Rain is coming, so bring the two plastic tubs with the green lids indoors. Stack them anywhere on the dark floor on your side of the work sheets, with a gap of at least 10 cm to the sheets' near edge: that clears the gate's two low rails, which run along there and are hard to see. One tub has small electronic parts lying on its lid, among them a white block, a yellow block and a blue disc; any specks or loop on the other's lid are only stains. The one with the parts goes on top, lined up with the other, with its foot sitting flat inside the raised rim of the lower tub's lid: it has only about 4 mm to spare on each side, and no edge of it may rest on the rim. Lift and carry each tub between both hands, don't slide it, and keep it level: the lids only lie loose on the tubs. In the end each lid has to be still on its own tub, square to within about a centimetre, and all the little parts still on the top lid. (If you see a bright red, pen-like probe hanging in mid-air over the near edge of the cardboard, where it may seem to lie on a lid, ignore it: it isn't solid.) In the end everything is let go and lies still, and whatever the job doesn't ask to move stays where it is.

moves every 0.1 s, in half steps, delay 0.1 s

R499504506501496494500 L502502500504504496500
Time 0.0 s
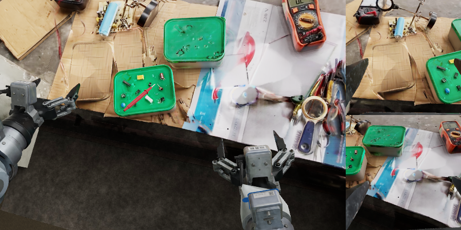C572 R500679286492558581599500510102e521602140 L398678320518555581598497481101e360623172

R497508510505490486500 L504504500509510491500
R492516519508484477500 L502512496513516489488
R488522523507480471500 L501516494517520488488
R487524529507478469500 L501522494522522494482
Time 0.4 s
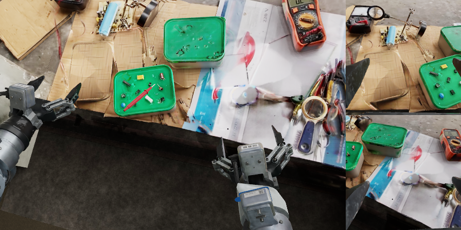C572 R500680288492556582597486518102e524604143 L400677321529546584596492472096e357621172

R485524534505478467500 L504526496524524498488
R485526536505480467500 L510528497524524504483
R485526537503480470500 L512528503527524510488
R487528537502480474500e533532551 L516528505528522516484
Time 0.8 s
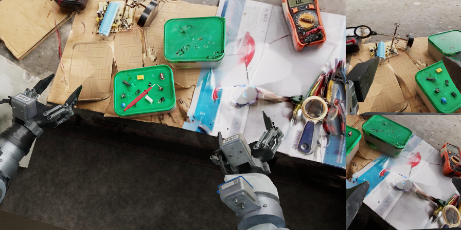C572 R497686295493555583586461533102e531610152 L403680321546527585588501452073e352620176

R488524539500482476500 L515528509526518520489
R488524539498484478500 L517524510526516522485
R486522539498484480500 L517522512526514524489
R490522539496486482500 L519524514524512524485
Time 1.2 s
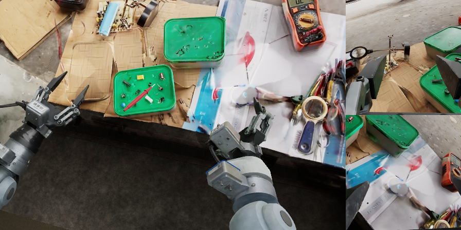C572 R495690302492556582576450542102e535615160 L406683322552519583580522445059e352623182

R489522537497486484500 L521522514524512526490
R489520537497486486500 L522522516523510528486
R491522537493488487500 L520520518523510528490
R494520539493490489500 L524518520521510530485
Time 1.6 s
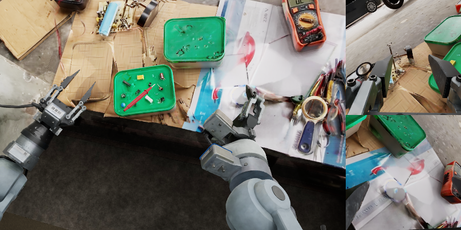C572 R493695308491560579565443551102e538620170 L410688325556515582568547445043e354627188

R492516541493490493500 L522520522521508532490
R494518539491490493500 L526518524519508530486e495508537
R496518541491490495500e494522547 L526520524517508531490e490506539
R494518543492490497500e490522545 L528522524515510535485
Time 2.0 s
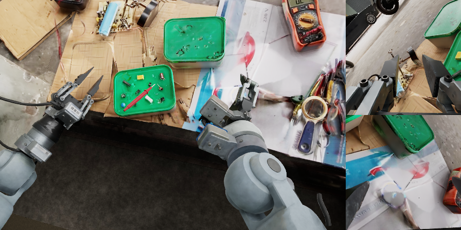C572 R491699316488566574557444560102e540624181 L416692330558517580549572450025e355629195

R496518543490492499500 L530522525515512535489
R498516546490494499500 L531520531513512535487
R496518547488494501500 L531520533511512535491
R494520547484494503500 L536520537507514535487
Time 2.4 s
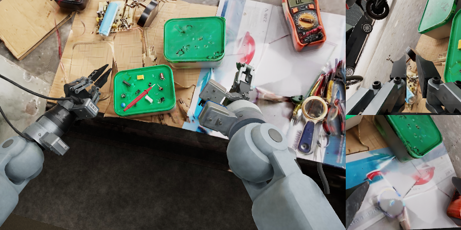C572 R490703323484571568554448566102e539628191 L421696335559523577527584454010e355631202

R495520551484494505500 L538524539505514536492
R495520557483496510500e481518572 L542524546501516534500
R497522556479496514500e475518579 L547528548495518533500
R501518560479500516500 L547524556488518527500
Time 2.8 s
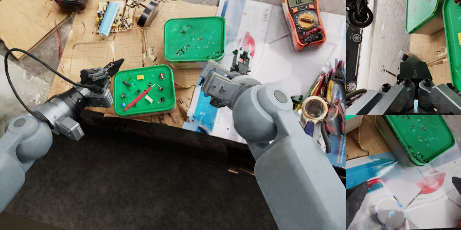C572 R487708333475579556554463576102e537631206 L429703343560540570496588453000e357632214

R507516558479502516500 L543522554484516522500
R502514544485502513500 L534514543487512515500
R505512538487502511500 L527512536485508509500
R501512528487502511500 L525516528482506506500
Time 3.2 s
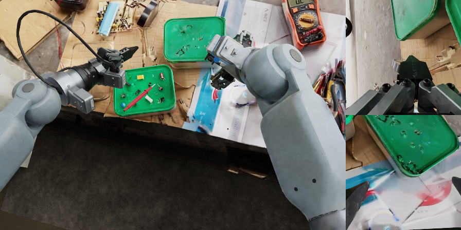C572 R487711340468582547557477579102e534631218 L436706351560553560482582446000e360633226

R503506528489504509500 L523510530486506503500
R500506522491502507500 L516510523488504503500
R502506518493502507500 L512510517488502503500
R501502512e485502513 L509504509494502503500
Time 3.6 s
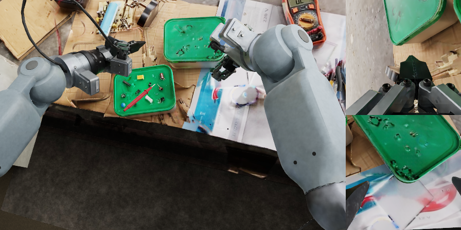C572 R487712345464584541559487580102e533631226 L439709356560560553478576438000e364632235

R501502508496502504500e485504509 L507502509494502501500
R499502510496502504500 L507508507492502501500
R501504510494502505500 L509506513492500501500
R499500512495502507500 L511506511492500501500
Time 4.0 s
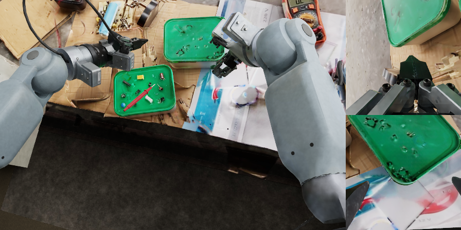C572 R487713346461584538560492579102e530631229 L441710358560564549477572434000e366632240

R501500512497502506500 L509506509492502501500e503490530
R503500508 L505502508e496490522
L496502504
L496504498
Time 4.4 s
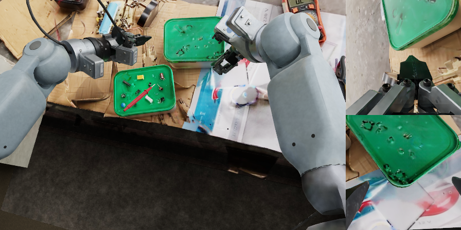C572 R488713347460584537561494579102e530631232 L443710360560565546476570432000e367631244

L496504498
L498504498
L498504498
L498504498
L496502498
L498502498
L498502500
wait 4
R498508502498498502500 L502510500492496499500
R498516502 L504518500486494497500
R498528504499498506500 L509528505478490496500
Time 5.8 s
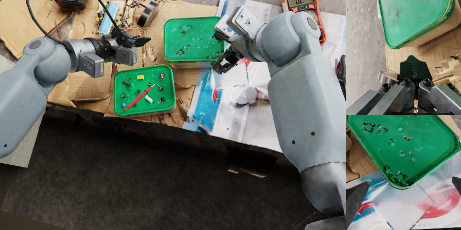C572 R487714348458583537561496579102e529630234 L443712359560567543478566428000e369630246

R496538504499496508500 L507536507472486497500
R499544506497496508500 L509540509469482495500
R499544508497496510500 L511542507465482495500
R493544511497496510500 L512544505466482497500e542478558
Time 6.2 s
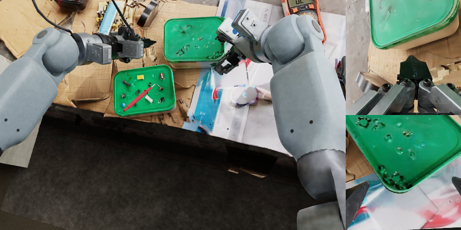C572 R486720350452580535558499581102e527629238 L445719359558573535487551415000e376629251

R495544511495496509500 L515540509466480497500e542470562
R491534513495498507500 L512536501470484501500
R493526515496498504500 L514528501476486500500
R487516513 L516514501486490499500
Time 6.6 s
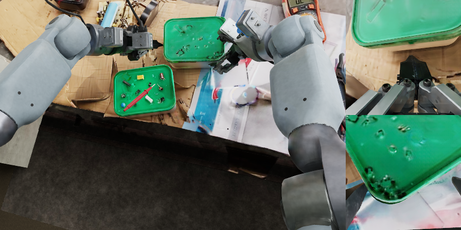C572 R484727353446578532556504583102e523627248 L448726360556579525499531405000e385625262

R485510511 L518506500492494499500
R481504508 L522498498
R480498506 L524492498
R486490503500502502500e510500495 L520484500e488498503
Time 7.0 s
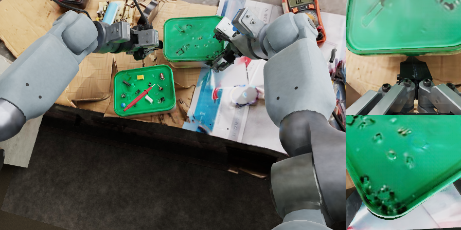C572 R481729354446578531556506583102e520625253 L451728360555581523503526403000e388623265

R486482503e515502489 L520478498e482498502
R486468501 L518464500
R486456501502500500500 L518450502
R486466501 L518460504
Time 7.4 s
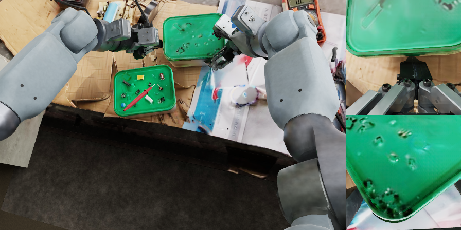C572 R481724355447578532558506581103e522625250 L451723359554581523503525403000e385623264

R486482503 L518478504
R486492501 L516488501
R486494499 L516490501
R486494499 L516490501
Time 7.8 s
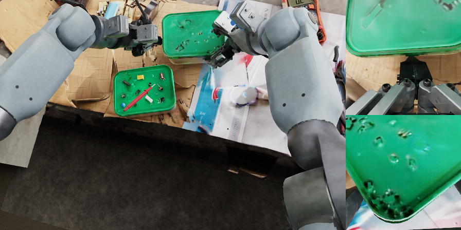C572 R481723355447578533558505581103e524626248 L451722360554581523503526403000e383624263

R486494499 L516490501
R486494499 L516490501
R486494501 L518490502
R488496501 L518490502
R488496499 L518490502
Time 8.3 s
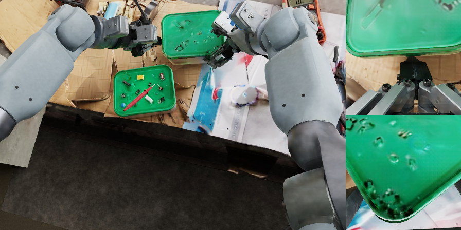C572 R481723355447578533558505581103e524626248 L451722359554581523503525403000e383624263

R488496501 L518490502
R490496501 L518490502
R490496501 L518490502
R490496501 L518490502
R490496501 L518490502
R490496501 L518490502
R490496501 L518490502
R490496501 L518490502
R490496501 L518490502
R490478501 L520472502
R492462501500498500500 L522454504
R490434503502496498500 L524428504
R490418501502494496500 L524412500504498496500
R474414482504490498500 L508408475504494496500e436510462
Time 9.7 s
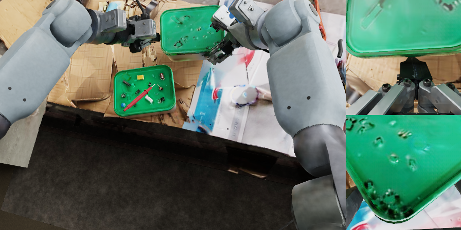C572 R481714355448579532558505581103e527627245 L451714359553582523504525403000e379625260

R458422460502486500500 L493414450504492496500e421514445
R449454442500486502500 L484446433504496498500
R450478440502488500500 L488466433504496496500
R450490438500490500500 L486478435502496496500
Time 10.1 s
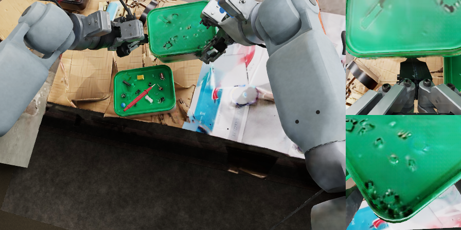C572 R475702347447580529552503585104e532628237 L445702349551581528511526404000e365627248

R448492438500490502500 L484482435502496496500
R448494438500490502500 L482482435502496496500
R448496436500492502500 L482486435502496496500
R448498436500492502500 L482488435502496496500
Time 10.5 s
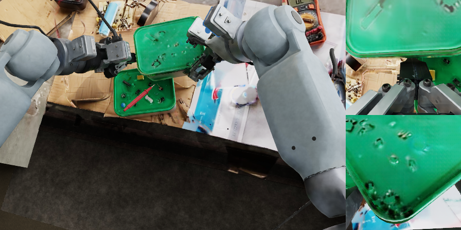C572 R467701336446579527548503588104e534630229 L437701336550581530516526405000e356628235

R448498434500490502500 L482488433
R448498434500490500500 L482490433502498496500
R448498434500492500500 L482490435502496496500
R446500433500492502500 L480490434502496496500
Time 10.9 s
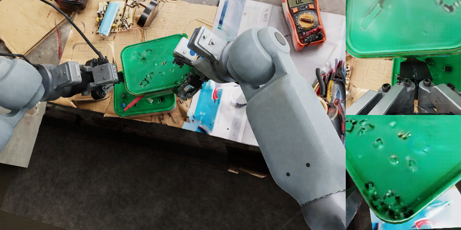C572 R461701326445580525545503589104e534631222 L431701326549581532519526405000e349627224

R448500433498492502500 L480490436500498496500
R448500433498492502500 L480492434500498496500
R446498433500492502500e484510453 L480492436
R445500431500494502500e479512452 L480492436502498496500
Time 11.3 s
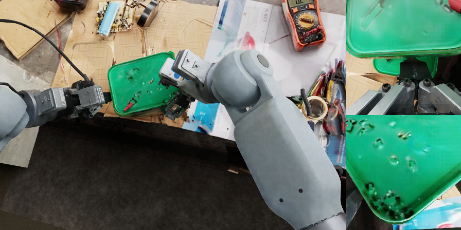C572 R452702313445580523541502591104e533632214 L422702311548581533522526406000e341623210

R445498431498496504500 L478492436
R445498429498494504500 L478492436502498496500
R443500429498494502500 L476494436
R443500429498494502500 L476496436
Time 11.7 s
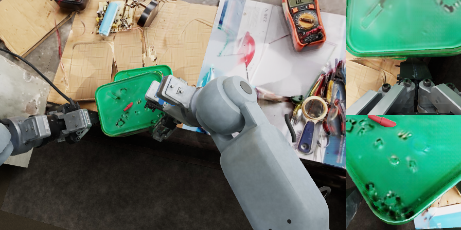C572 R446702303444580522540503592104e530634206 L416702301547581535524526407000e335617200

R443498429500494502500e473506448 L476496436502500498500
R443500429e469506445 L476496436
R443500427498496504500 L476496436
R443502427 L476496436502500496500
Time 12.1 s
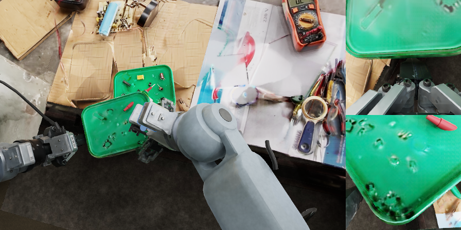C572 R438703292444580521539502592104e527634197 L408703289546581536525526407000e330608189

R445502427 L476500436
R445506425 L476502434
R443508427 L476504436
R445510427498496504500e467496451 L476508436500500496500
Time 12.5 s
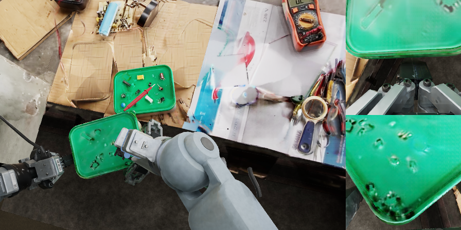C572 R430705280444580521538502592104e524634189 L400705277546581536526527407000e326599181

R445516429498496504500e465496451 L478514438
R445520429496496504500 L476520438
R445524431 L476522440
R450534434 L479534444
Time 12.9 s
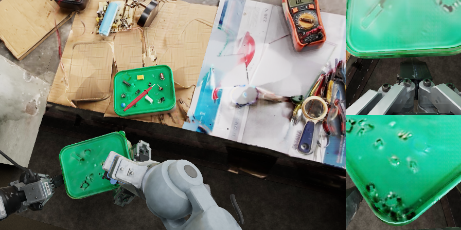C572 R422709267444580520538503593104e518633180 L392709264546581537527527408000e324591175

R452544438 L483544449
R457546444 L488546455
R466546455 L495544466
R475540468 L504538482
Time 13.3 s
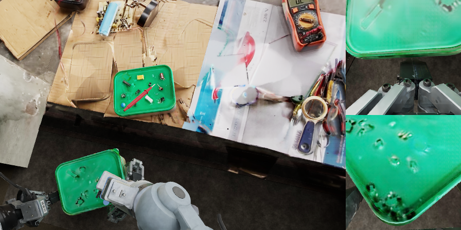C572 R416718259443580520537503593104e514632176 L387719255546581536527526407000e325591172

R480534478 L509532491
R482526482 L510522495
R483520486e509504513 L512516499
R485516489e514504517 L514514501
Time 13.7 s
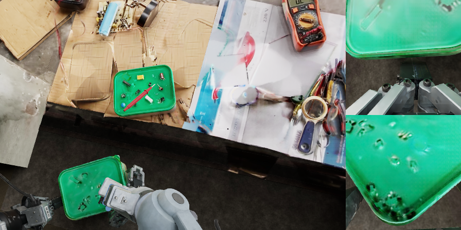C572 R415724257443580520538504593104e513632176 L386724254546581536527526407000e327594172

R487514489 L516512501
R487514489 L516510501
R487508489 L514502503
R487506489 L514502505
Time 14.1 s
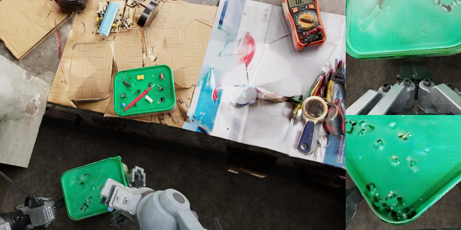C572 R415727257443580520537504593104e514633179 L386728253546581536527526407000e329596173

R487508491e511502515 L514506505
R487508491e514504517 L514504505
R487504489 L516498503
R489502487 L516496501
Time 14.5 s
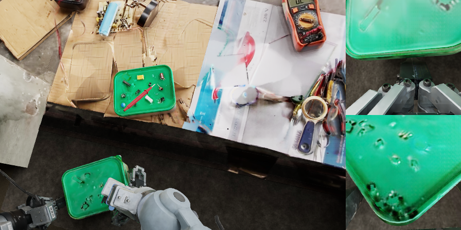C572 R415729258443580520538503593104e516634181 L386729254546581536527526407000e329598173

R489500485 L514496501
R489500485 L514496501
R489500485 L514496501
R489500485 L514496501
R489500485 L514496501
R489500485 L514496501
R489500485 L514496501
R489500485 L514496501
R489500485 L514496501
R489500485 L514496501
R489500485 L514496501
R499500492 L502500500
R510500499 L490502499
R522500494498494500500 L480502496500498500500
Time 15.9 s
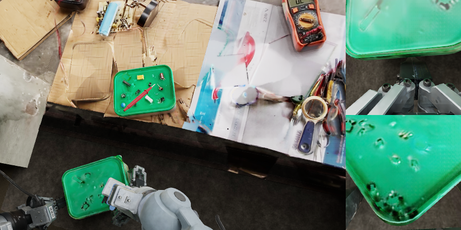C572 R415729258442579520537504593104e517633181 L386729254547580536527526407000e329597173

R532500493498494500500 L469500495498494504500
R546480496494488499500 L463480491497488506500
R558462499488482497500e566492540 L461456494497484508500
R555430525494482499500e566490546 L480424506499486508500
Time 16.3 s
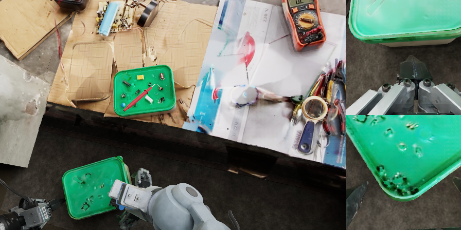C572 R421725254440579510530510595103e523632183 L381727253543582538533525409000e328594171

R545412536502482500500 L502402518499488506500
R539434553508486501472 L528420540500492504527
R542468568512488503472 L541450550500496504527
R545488572514490503479 L543464556500496504522
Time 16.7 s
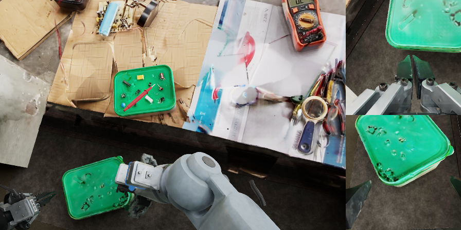C572 R428711261437578503518510598089e533631191 L382712257536584540539525411012e325586168

R536500547508496499494 L530476537500498502507
R534506545508496499475 L532486539500498502525
R537506555510492501475e508500525 L534494547498496502524
R551508574514492499481e511500533 L546486562502496500518
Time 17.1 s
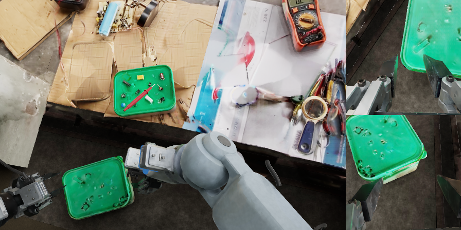C572 R433708272434575505510502599057e537630198 L390708267533585540542524412045e327593171

R539510551510496499494 L528490542502498502506
R536510547508498497474 L528496540500498500527
R539508555508496497474 L530502547498498498526
R549504574512494497481 L536502563500496498518
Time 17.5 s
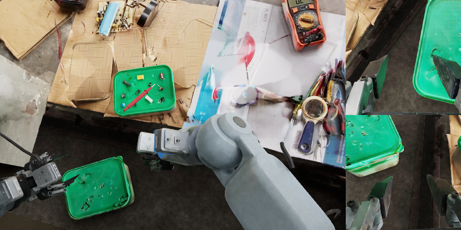C572 R438708281433574507507496600039e538630203 L396707275533585540543524413063e330600175

R539506551508496497494 L520504540500498500505
R537508549506498495473 L520508538500498496526
R539506557506496495473 L522516546497496494526
R547504572508496495482 L528518560499494492519
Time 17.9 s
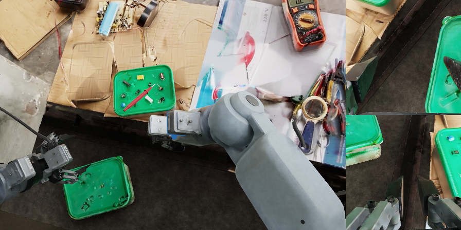C572 R444708293433574509502490599001e539630210 L403708285535584540546522414095e335610181

R537506551506498495500 L516512539500496496506
R537510549506498495500 L516514539497496494500
R539512557508496495500 L522516548495494490500
R547512572508498495500 L528516562495492490500
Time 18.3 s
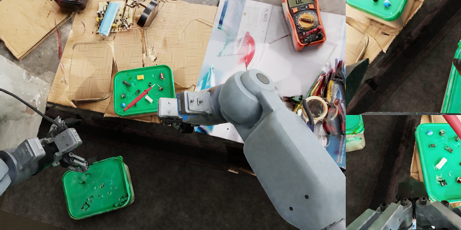C572 R449708302433574510499486599000e539629216 L407710293539583540550518415100e339616186

R532510547504500496500 L514512539498494496500
R532512547506500495500 L515512537497494494500
R531512549506496495500 L518514539495494492500
R535514551506498495500 L518512545495494492500
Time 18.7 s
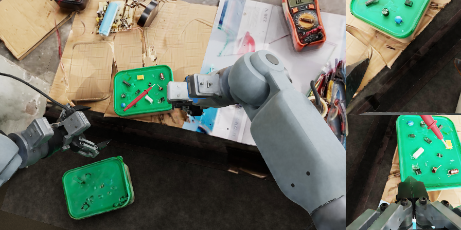C572 R455709313434574512496481598000e538628224 L413712303542581540555512417100e345623193

R530512543504498496500 L511510537496494496500e532526523
R525514530 L508510525498496496500e529520513
R520510526504500496500 L506506522498496496500
R518512520 L499508516
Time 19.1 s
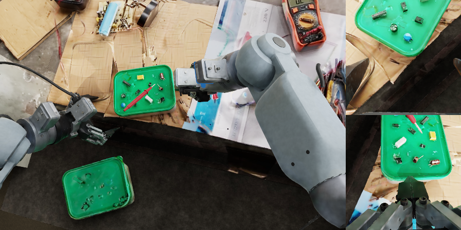C572 R458709319435575513495479598000e537628229 L416713308544580540557509418100e350627197

R518510516 L503506516498496498500
R518510516502500498500 L503506512
R516510517 L503506510498498498500
R516510517 L501506512
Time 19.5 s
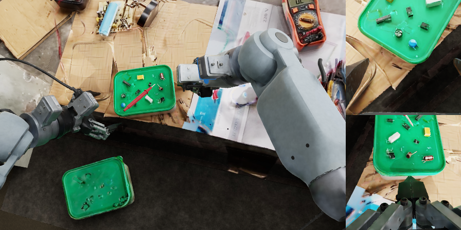C572 R459710323435574513494477597000e537627232 L417713312545580540559507420100e352629200

R516510517502500498500 L503508512498498498500
R515510509 L501506508e516508503
R512508505 L498504502e514506497
R510506501 L494502501
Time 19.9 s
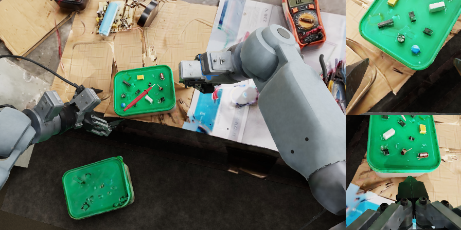C572 R460710324435574514494476597000e536627233 L419714313546580540560505420100e354630201

R510506501 L494504497
R510508501 L496504496
R510508501 L496504498
R510508501 L496504498
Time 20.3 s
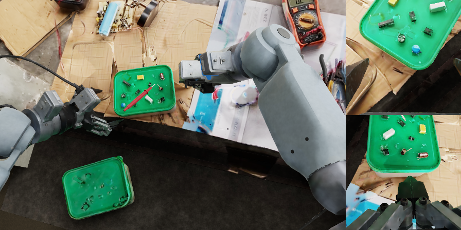C572 R460711324435574514494476597000e536627233 L418714313546580540560505420100e355630201

R510506501 L496504498
R510506501 L496504498
R508506501 L496504498
R508506501 L496504498
R508504501 L496502500
R506504501
R506504501
R506504501
R506504501
R506504501
R506502501
R506502501
R504500502
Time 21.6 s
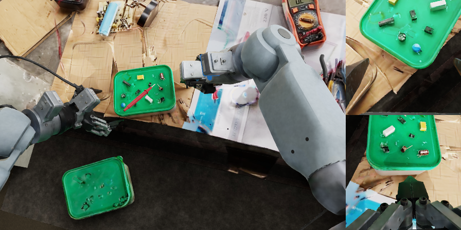C572 R461711325435575514494476597000e536627234 L418714313546580539560505420100e355631201

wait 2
R498520500502496500500 L502522502500498502500
R496540500504492500500 L505542506
R490560497506490499500 L515560509502498502500
R488568497506488499500 L515568515502496504500
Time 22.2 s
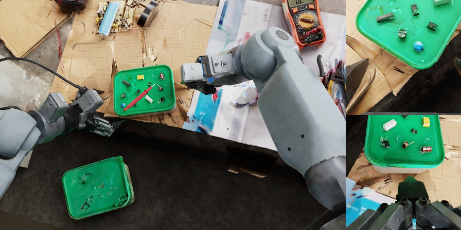C572 R460716325435574514490474596000e534627235 L418719314544580540560507421100e357632202

R490550497504492500500 L515552509
R488538499502496500500 L517540514500498502500
R480534498504494500500 L518536526504498502500
R474522496 L528522522
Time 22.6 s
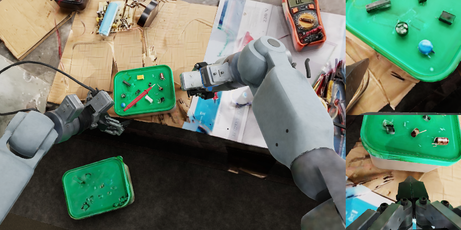C572 R457726325434574513484469594000e529628239 L422730318542580543562509422100e363634206

R478508496 L523510512
R482494500 L519500508
R480488496 L518500502
R484482495 L516492501
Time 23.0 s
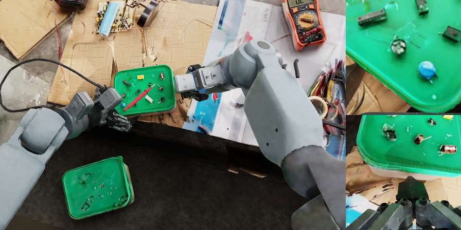C572 R454727325434574512483470594000e527629240 L424731320541580543562510422101e366636208

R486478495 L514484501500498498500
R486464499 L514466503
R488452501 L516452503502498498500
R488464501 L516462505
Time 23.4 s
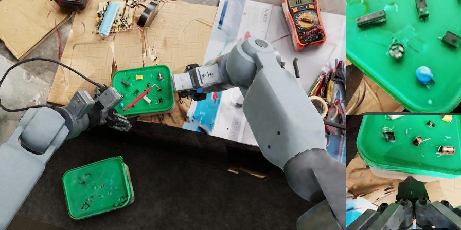C572 R454722324435575512483470594000e529629238 L424727320539581543564510424101e366636207

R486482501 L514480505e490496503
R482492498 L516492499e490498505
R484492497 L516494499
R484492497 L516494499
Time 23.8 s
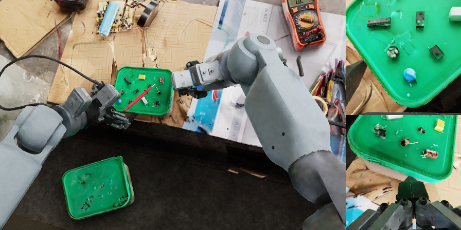C572 R454721324435575512483470594000e530628238 L424726320539581544564510424102e364635207

R484492497 L516494499
R484492499 L516494499
R484492499 L516494499
R484492499 L516494499
R484492499 L516494499
R484492499 L516494499
R484492499 L516494499
R484492499 L516494499
R486498499 L516496499500502500500
R488504499 L518500498502502504500
R496510498 L512502499503502506500
R502514500 L508502497
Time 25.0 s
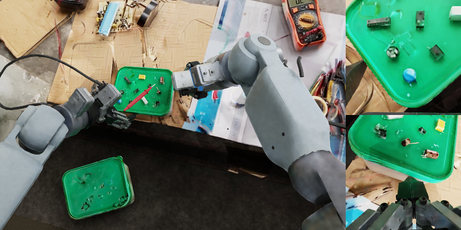C572 R454721324435575512483470594000e530628238 L424726321537582544564513424102e364635208

R512514499 L497506494500504500500
R520514498 L485510491
R516510499 L485510491
R518514494502506498500 L481518490494508501500
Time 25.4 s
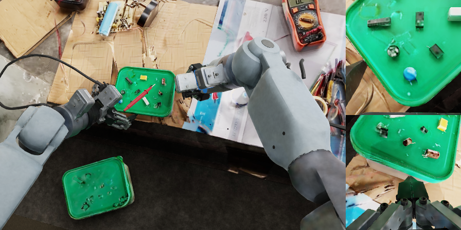C572 R456724323434574512483469594000e530629237 L424727320538581544562513423102e363635208

R517514492506510497500 L479520490494514499500
R515514487502508498500 L476516496496510500500
R509512487502506498500 L482516498496510500500
R507508493504508500500 L488514501494514497500
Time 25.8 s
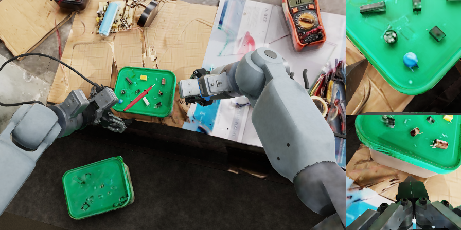C572 R457726322435574517487467594000e532629234 L422729318543582538556509417102e360634211

R509512487504508500500 L482516504494514499500
R509512489504506498500 L480514506498510500500
R505510489504506498500 L488514501498510498500
R505510489504508498500 L488514499496512498500
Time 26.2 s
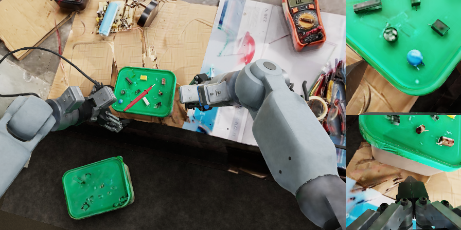C572 R457727321436573522491464593000e533630229 L422731318549581531547505412102e358633216

R507508491 L484510503496506500500
R506504495 L486506505
R506502501 L490506501
R508502501 L490506499
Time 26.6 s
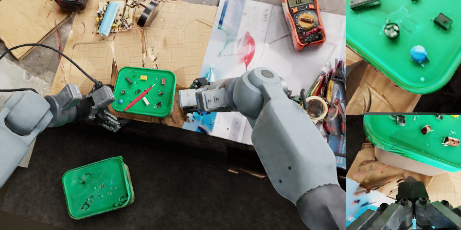C572 R457728320437573525493463593000e533631227 L422731319551581528544503410102e357632219

R508504501 L490504499
R508504501 L492504501
R508504501 L492504501
R508504501 L492504501
R508504501 L492504501
R506502501 L492504501
R504502500 L492502501
L494500501
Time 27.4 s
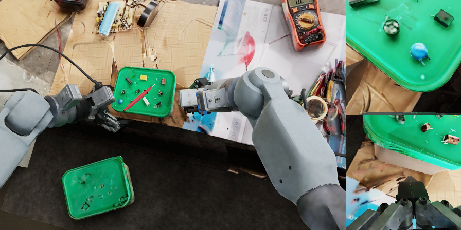C572 R458728320437574525493463593000e533631227 L421732318551582528544503410102e357632219

L496500500
L496500500
L496502500
L496502500
L496502500
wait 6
R496500504 L507500509502500500500
R491500507 L512500519504500498500
R485500509 L522498522
R481500510500502502500 L524498520504500498500
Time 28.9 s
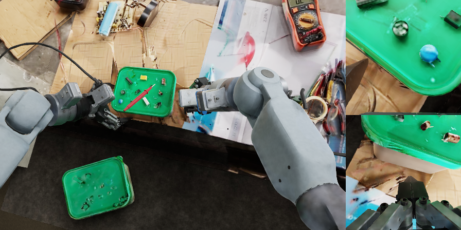C572 R457728320437574525494463593000e533631227 L421732321551581529544505410102e358632220

R478498506 L523498512
R476496504 L522498502
R474494504 L520496498
R472490505 L520494498
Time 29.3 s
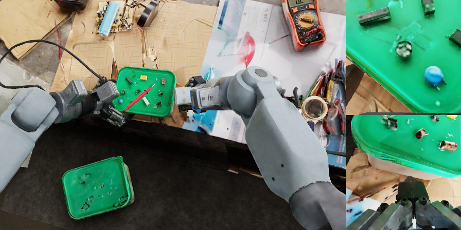C572 R453728322437574526495463593000e531631228 L424732323550581530545506411102e360633222

R480492502 L520494498
R480490502 L520492498
R482488502 L520490498
R482486502 L520488498
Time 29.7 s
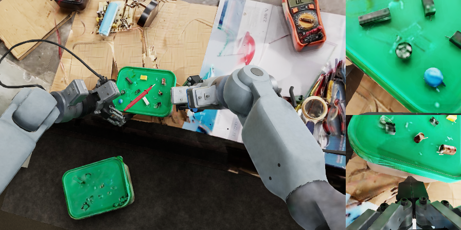C572 R453728322438574526495464593000e530631228 L424732323550581531545506411102e360633221

R482476502 L522478498
R482466502 L522470498500500496500
R480458504 L520464496
R480458502 L520462496
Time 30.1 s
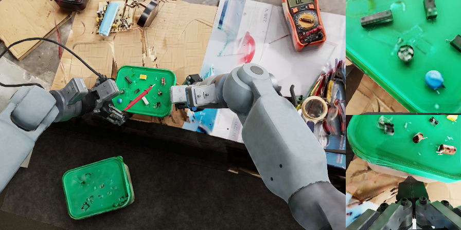C572 R453726322439575526495464593000e531631227 L424729323549581531546506411102e359633221

R480468502 L520472498
R482480502 L522484498
R482488502 L522492496
R482488502 L520492496
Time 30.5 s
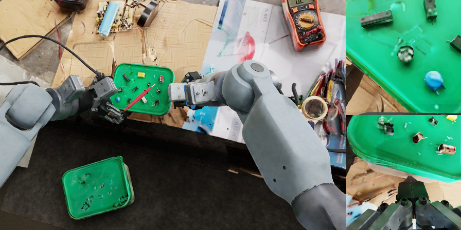C572 R453722322439575526495464593000e532631227 L424726323549581531546506411102e358633220

R482488500 L520492496
R482488500 L522492496
R482488502 L522492496
R482488502 L520492496
R482488502 L520492496
R482488502 L522492496
R482488502 L522492496
R484490501 L522492496
R484490501 L522492496
R484490501 L522492496
R484490501 L522492496
R484490501 L522490496
R484490501 L522490496
R486492501 L522492496
R486492501 L524492496
R488492501 L524490496
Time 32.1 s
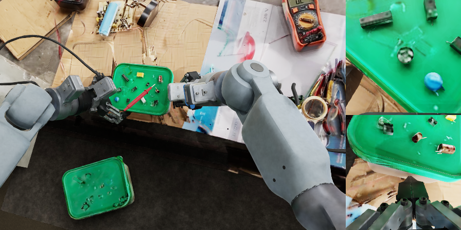C572 R453722322438574526495464593000e532631226 L424726323549581531546506412102e358633220

R488494501 L524490496
R488494501 L524490496
R490494501 L526490496
R490494499 L526490494
R490494499 L526490494
R490494501 L526490496
R490494499 L526492496
R490494499 L526492494
R490494499 L528490493
R492496501 L528490493
R492496501 L528490495
R492496499 L528490495
R492496499 L528490493
R492496501 L528490493
R492496501 L528490495
R492496499 L528490495
R490480497 L525474490499502494500
R487466493 L525458488499502492500
R482450480502496502500 L518440472499500490500
R477442468502492502500 L514432457499498488500
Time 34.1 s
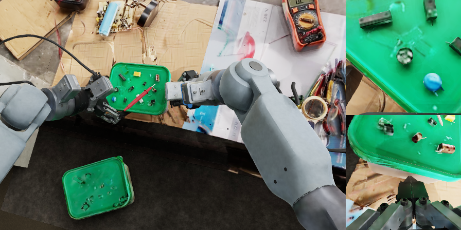C572 R451718321438574526494463593000e534631225 L422723322549581532547506412102e356632217

R472450452500490500500 L509438441499496490500
R469460449500490500500 L506446435501494492500
R469468449500488502500 L506456437501494492500
R469476445500488502500 L506464433499492492500
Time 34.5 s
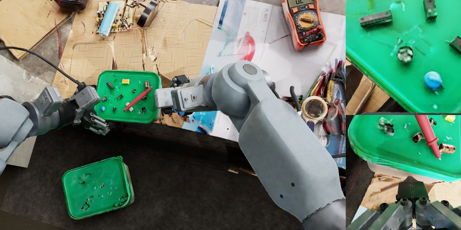C572 R447709313436574522489463592000e538630221 L418714312549580534552505415102e350628205

R466478441500488502500 L504466431499492494500
R466482439500488500500 L504470431499492494500
R466484439500488500500 L502472432501492494500
R464484437500486500500 L501474428501492492500
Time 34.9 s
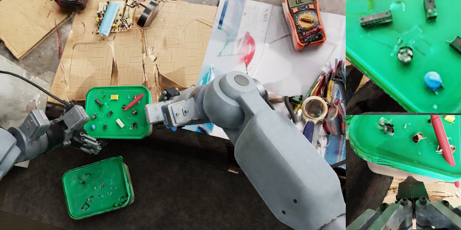C572 R442704302435574517481463591000e540629217 L413710298545580539560505420102e347623189

R464488437498486502500 L502476432499492492500
R464490439498488502500 L502478432499492494500
R464490435500488502500 L502478430501492494500
R466492435500488500500 L504480431501492494500
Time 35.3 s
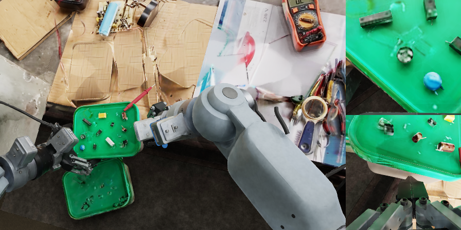C572 R436702291434574511474463589000e541629214 L408708285542580542566505425102e347616174

R466496435500488500500 L502484432499490492500e519460426
R464496435498486502500 L502486432501490492500e521456426
R464498435498486502500 L502488434501490494500
R464502435500486500500 L500490434499490494500
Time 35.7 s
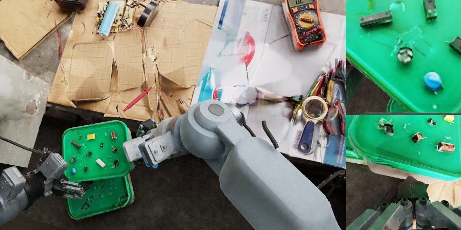C572 R430702280433574506467463587000e541629211 L403708272539580546572505430102e349607160

R464502435500488502500 L500492436499490494500
R464504439498490502500 L501492444501492494500
R476502458498492502500 L509490465501496494500
R479504466498494502500 L512494475501496494500
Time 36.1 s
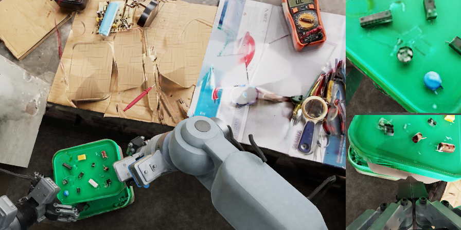C572 R426703271433574502462463585000e541629209 L399708262536580547576504435102e351600152

R479506470500494502500 L514496479501496494500
R479508466498494502500 L512500475501496494500
R481506468498494502500 L514498479501498494500
R483506471 L516496482501498494500
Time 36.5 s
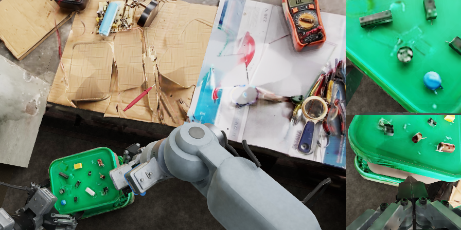C572 R424704267433574500459463583000e540629208 L397710257535580549578505437102e353596149

R486504479 L517494492501500494500
R488506483 L520496496501500494500
R488510483498496500500 L520500496501500494500
R488512481 L520502494501500494500
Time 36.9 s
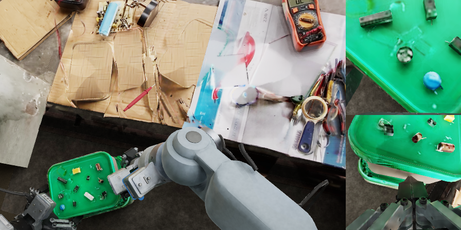C572 R423705265433574499458463583000e540629208 L396711254534580549579504438102e354595147

R488512481 L520502496
R491510485 L522498498
R493506487 L522494502
R493502491 L524490504
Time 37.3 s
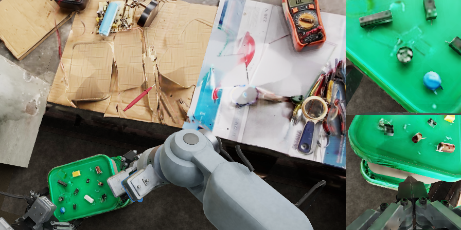C572 R422707264433574498457463583000e539630208 L396713253534580549579504439102e354595147

R493502491 L524490504
R493502491 L524490504
R495502490 L524490504501500494500
R495500490 L524490504501500494500
R493500491 L524490504501502494500
R493500491 L525490506501502494500
R495500490 L525490506501502494500
R495500490 L524490504501502494500
R493500491 L524490504501502494500
R493500491 L524490504501502494500
R495500490 L525490506501502494500
R495506490 L525490506501502494500
R497512492 L527490508501504494500
R497516490500502502500 L527492508501504494500
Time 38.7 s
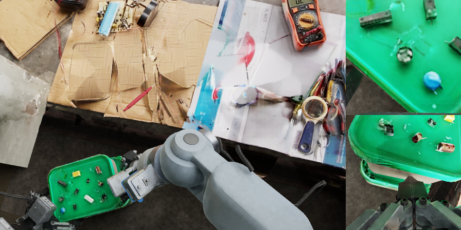C572 R422707264433574498457463583000e539630208 L396713253534580549579504439102e354595147

R497516490 L527494508501506494500
R497510486 L527494506501504494500
R497506488 L527490506503504494500
R495504488 L527488506503502494500
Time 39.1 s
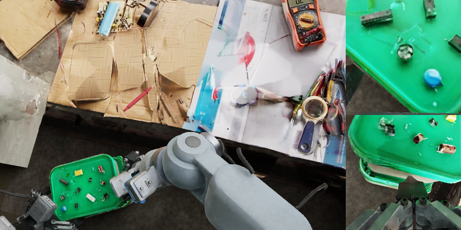C572 R422709264433574500459462583000e539630207 L396714253535580549578504438102e353596148

R495502490 L527488506501502494500
R495502490 L526488504501502494500
R495502488 L526488504501502494500
R495502488 L527488506501502494500
R495502490 L527488506501502494500
R495502490 L527488506501502494500
R495502490 L525488506501502494500
R495502490 L525488506503502494500
R495500490 L527488506503502494500
R495500490 L525488506501502494500
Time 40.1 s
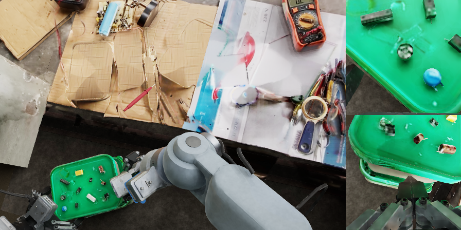C572 R422709264433574500459463583000e539630207 L396714253535580549578504438102e353596148

R495500490 L525488506501502494500
R495500490 L525488506501502494500
R495504488 L527488506503502492500
R497506488 L529488505503504488500
R497512488 L528494503503504490500
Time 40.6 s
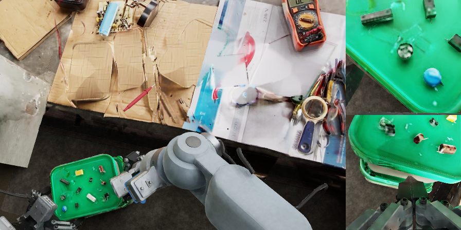C572 R423710264433574500459463583000e539630207 L396714253536580549578504438102e353596148

R495516488 L526500504503504494500
R495512488 L526498504501502494500
R493510489 L524500504501500494500
R493512491 L524502504501502494500
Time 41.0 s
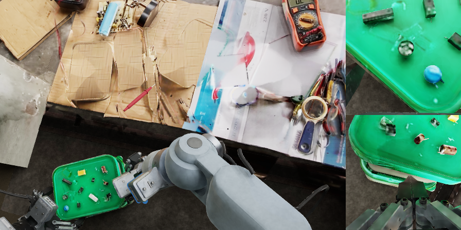C572 R423712264433574500459463583000e538630207 L396715253537579549578503437102e353596149

R493510489 L524498504501502494500
R495508488 L524494504501502494500
R495506488 L524492504501502494500
R495506486 L524492504501502494500
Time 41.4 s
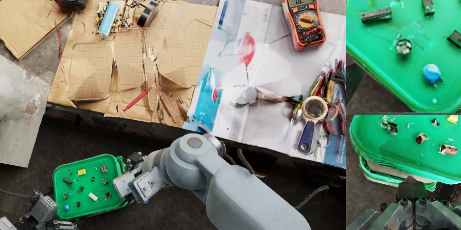C572 R423712264432574500459462583000e538630207 L396716254537579549578503437102e353597149

R495504486 L524492504501502494500
R495504486 L524492504501502494500
R495506486 L524490504501502494500
R495506486 L524490504501502494500
R495504486 L524492504501502494500
R495504486 L524492504501502494500
R495506486 L524490504501502494500
R495506486 L524490504501502494500
R495504486 L524490504501502494500
R497502494 L514494501
R500500500 L502498500
R507498505 L493500495
R513498509 L485502491
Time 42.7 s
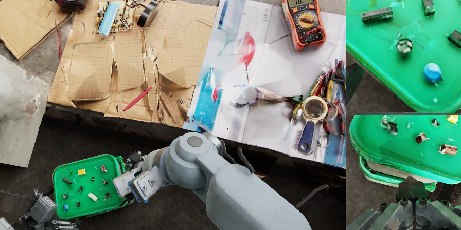C572 R422712265432573499459463583000e538630208 L396716254539577550578502437102e353597149

R525502510 L482498482494502497500
R535504509 L484494473489502495500
R545492508 L481472468483502492500
R547478506 L482454461477502488500
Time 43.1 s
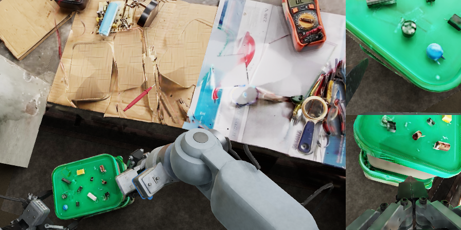C572 R425710266431572499459462583000e540629208 L393715250542578545577496436102e350594149

R539458504500502496515 L484430473481502490500
R530444501500502496515 L490418483487502491500
R520430502502502498540 L497412488491502493500
R518428504502502498540 L497412492493502495500
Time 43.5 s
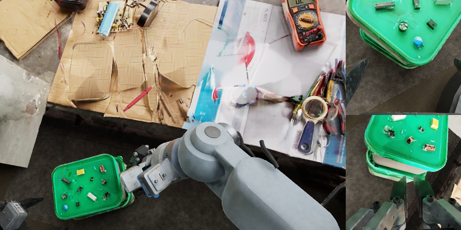C572 R430699266431573499459463583016e546626207 L390702244548580535575482437102e343584148

R514438503500500498540 L502424496
R512450503500500498540 L502438498
R513478507502502496540 L504466498
R513498507502502496539 L504486498
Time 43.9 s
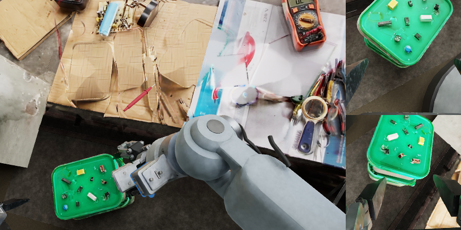C572 R430687266431572498459462583069e549623207 L389688243550580533575480437102e342575146

R512510503500502496525 L504496498
R512512503500502496512 L504498498
R512512503
R512510503
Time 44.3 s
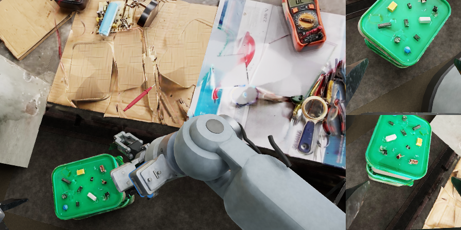C572 R430686266431572499459462583101e549623207 L389688243550580533575480436102e342574145

R512510503
R512512503
R512512503
R512512503
R512512503
R512512503
R510510501
R508506501
R504504500
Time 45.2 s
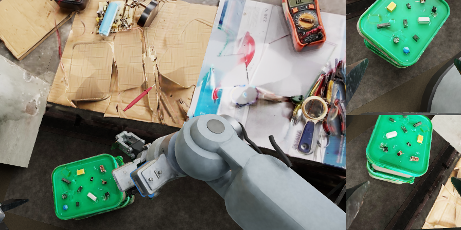C572 R431687266432573499459462583101e550623207 L390687243550580533575479437102e342574145

hold
hold
hold
hold
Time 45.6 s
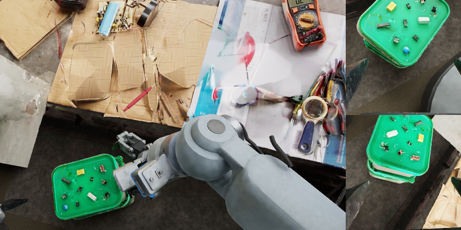C572 R432687266432573499459463583101e550623207 L390687243550580533575479437101e342574145

hold
hold
hold
hold
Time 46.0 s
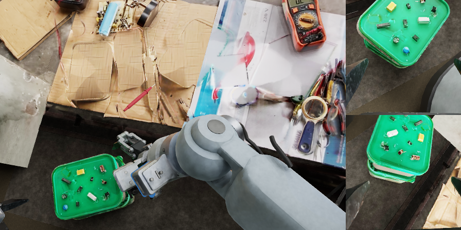C572 R432687266432574499459463583101e550623207 L390687243550580533575479437101e342574145

hold
hold
hold
hold
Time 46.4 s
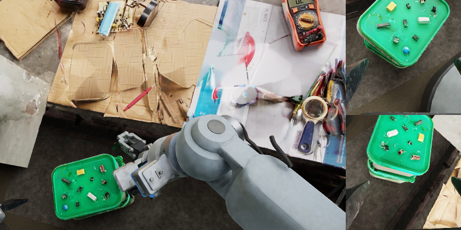C572 R432687266432574499459463583101e550623207 L390687243550580533575479437101e342574145

done
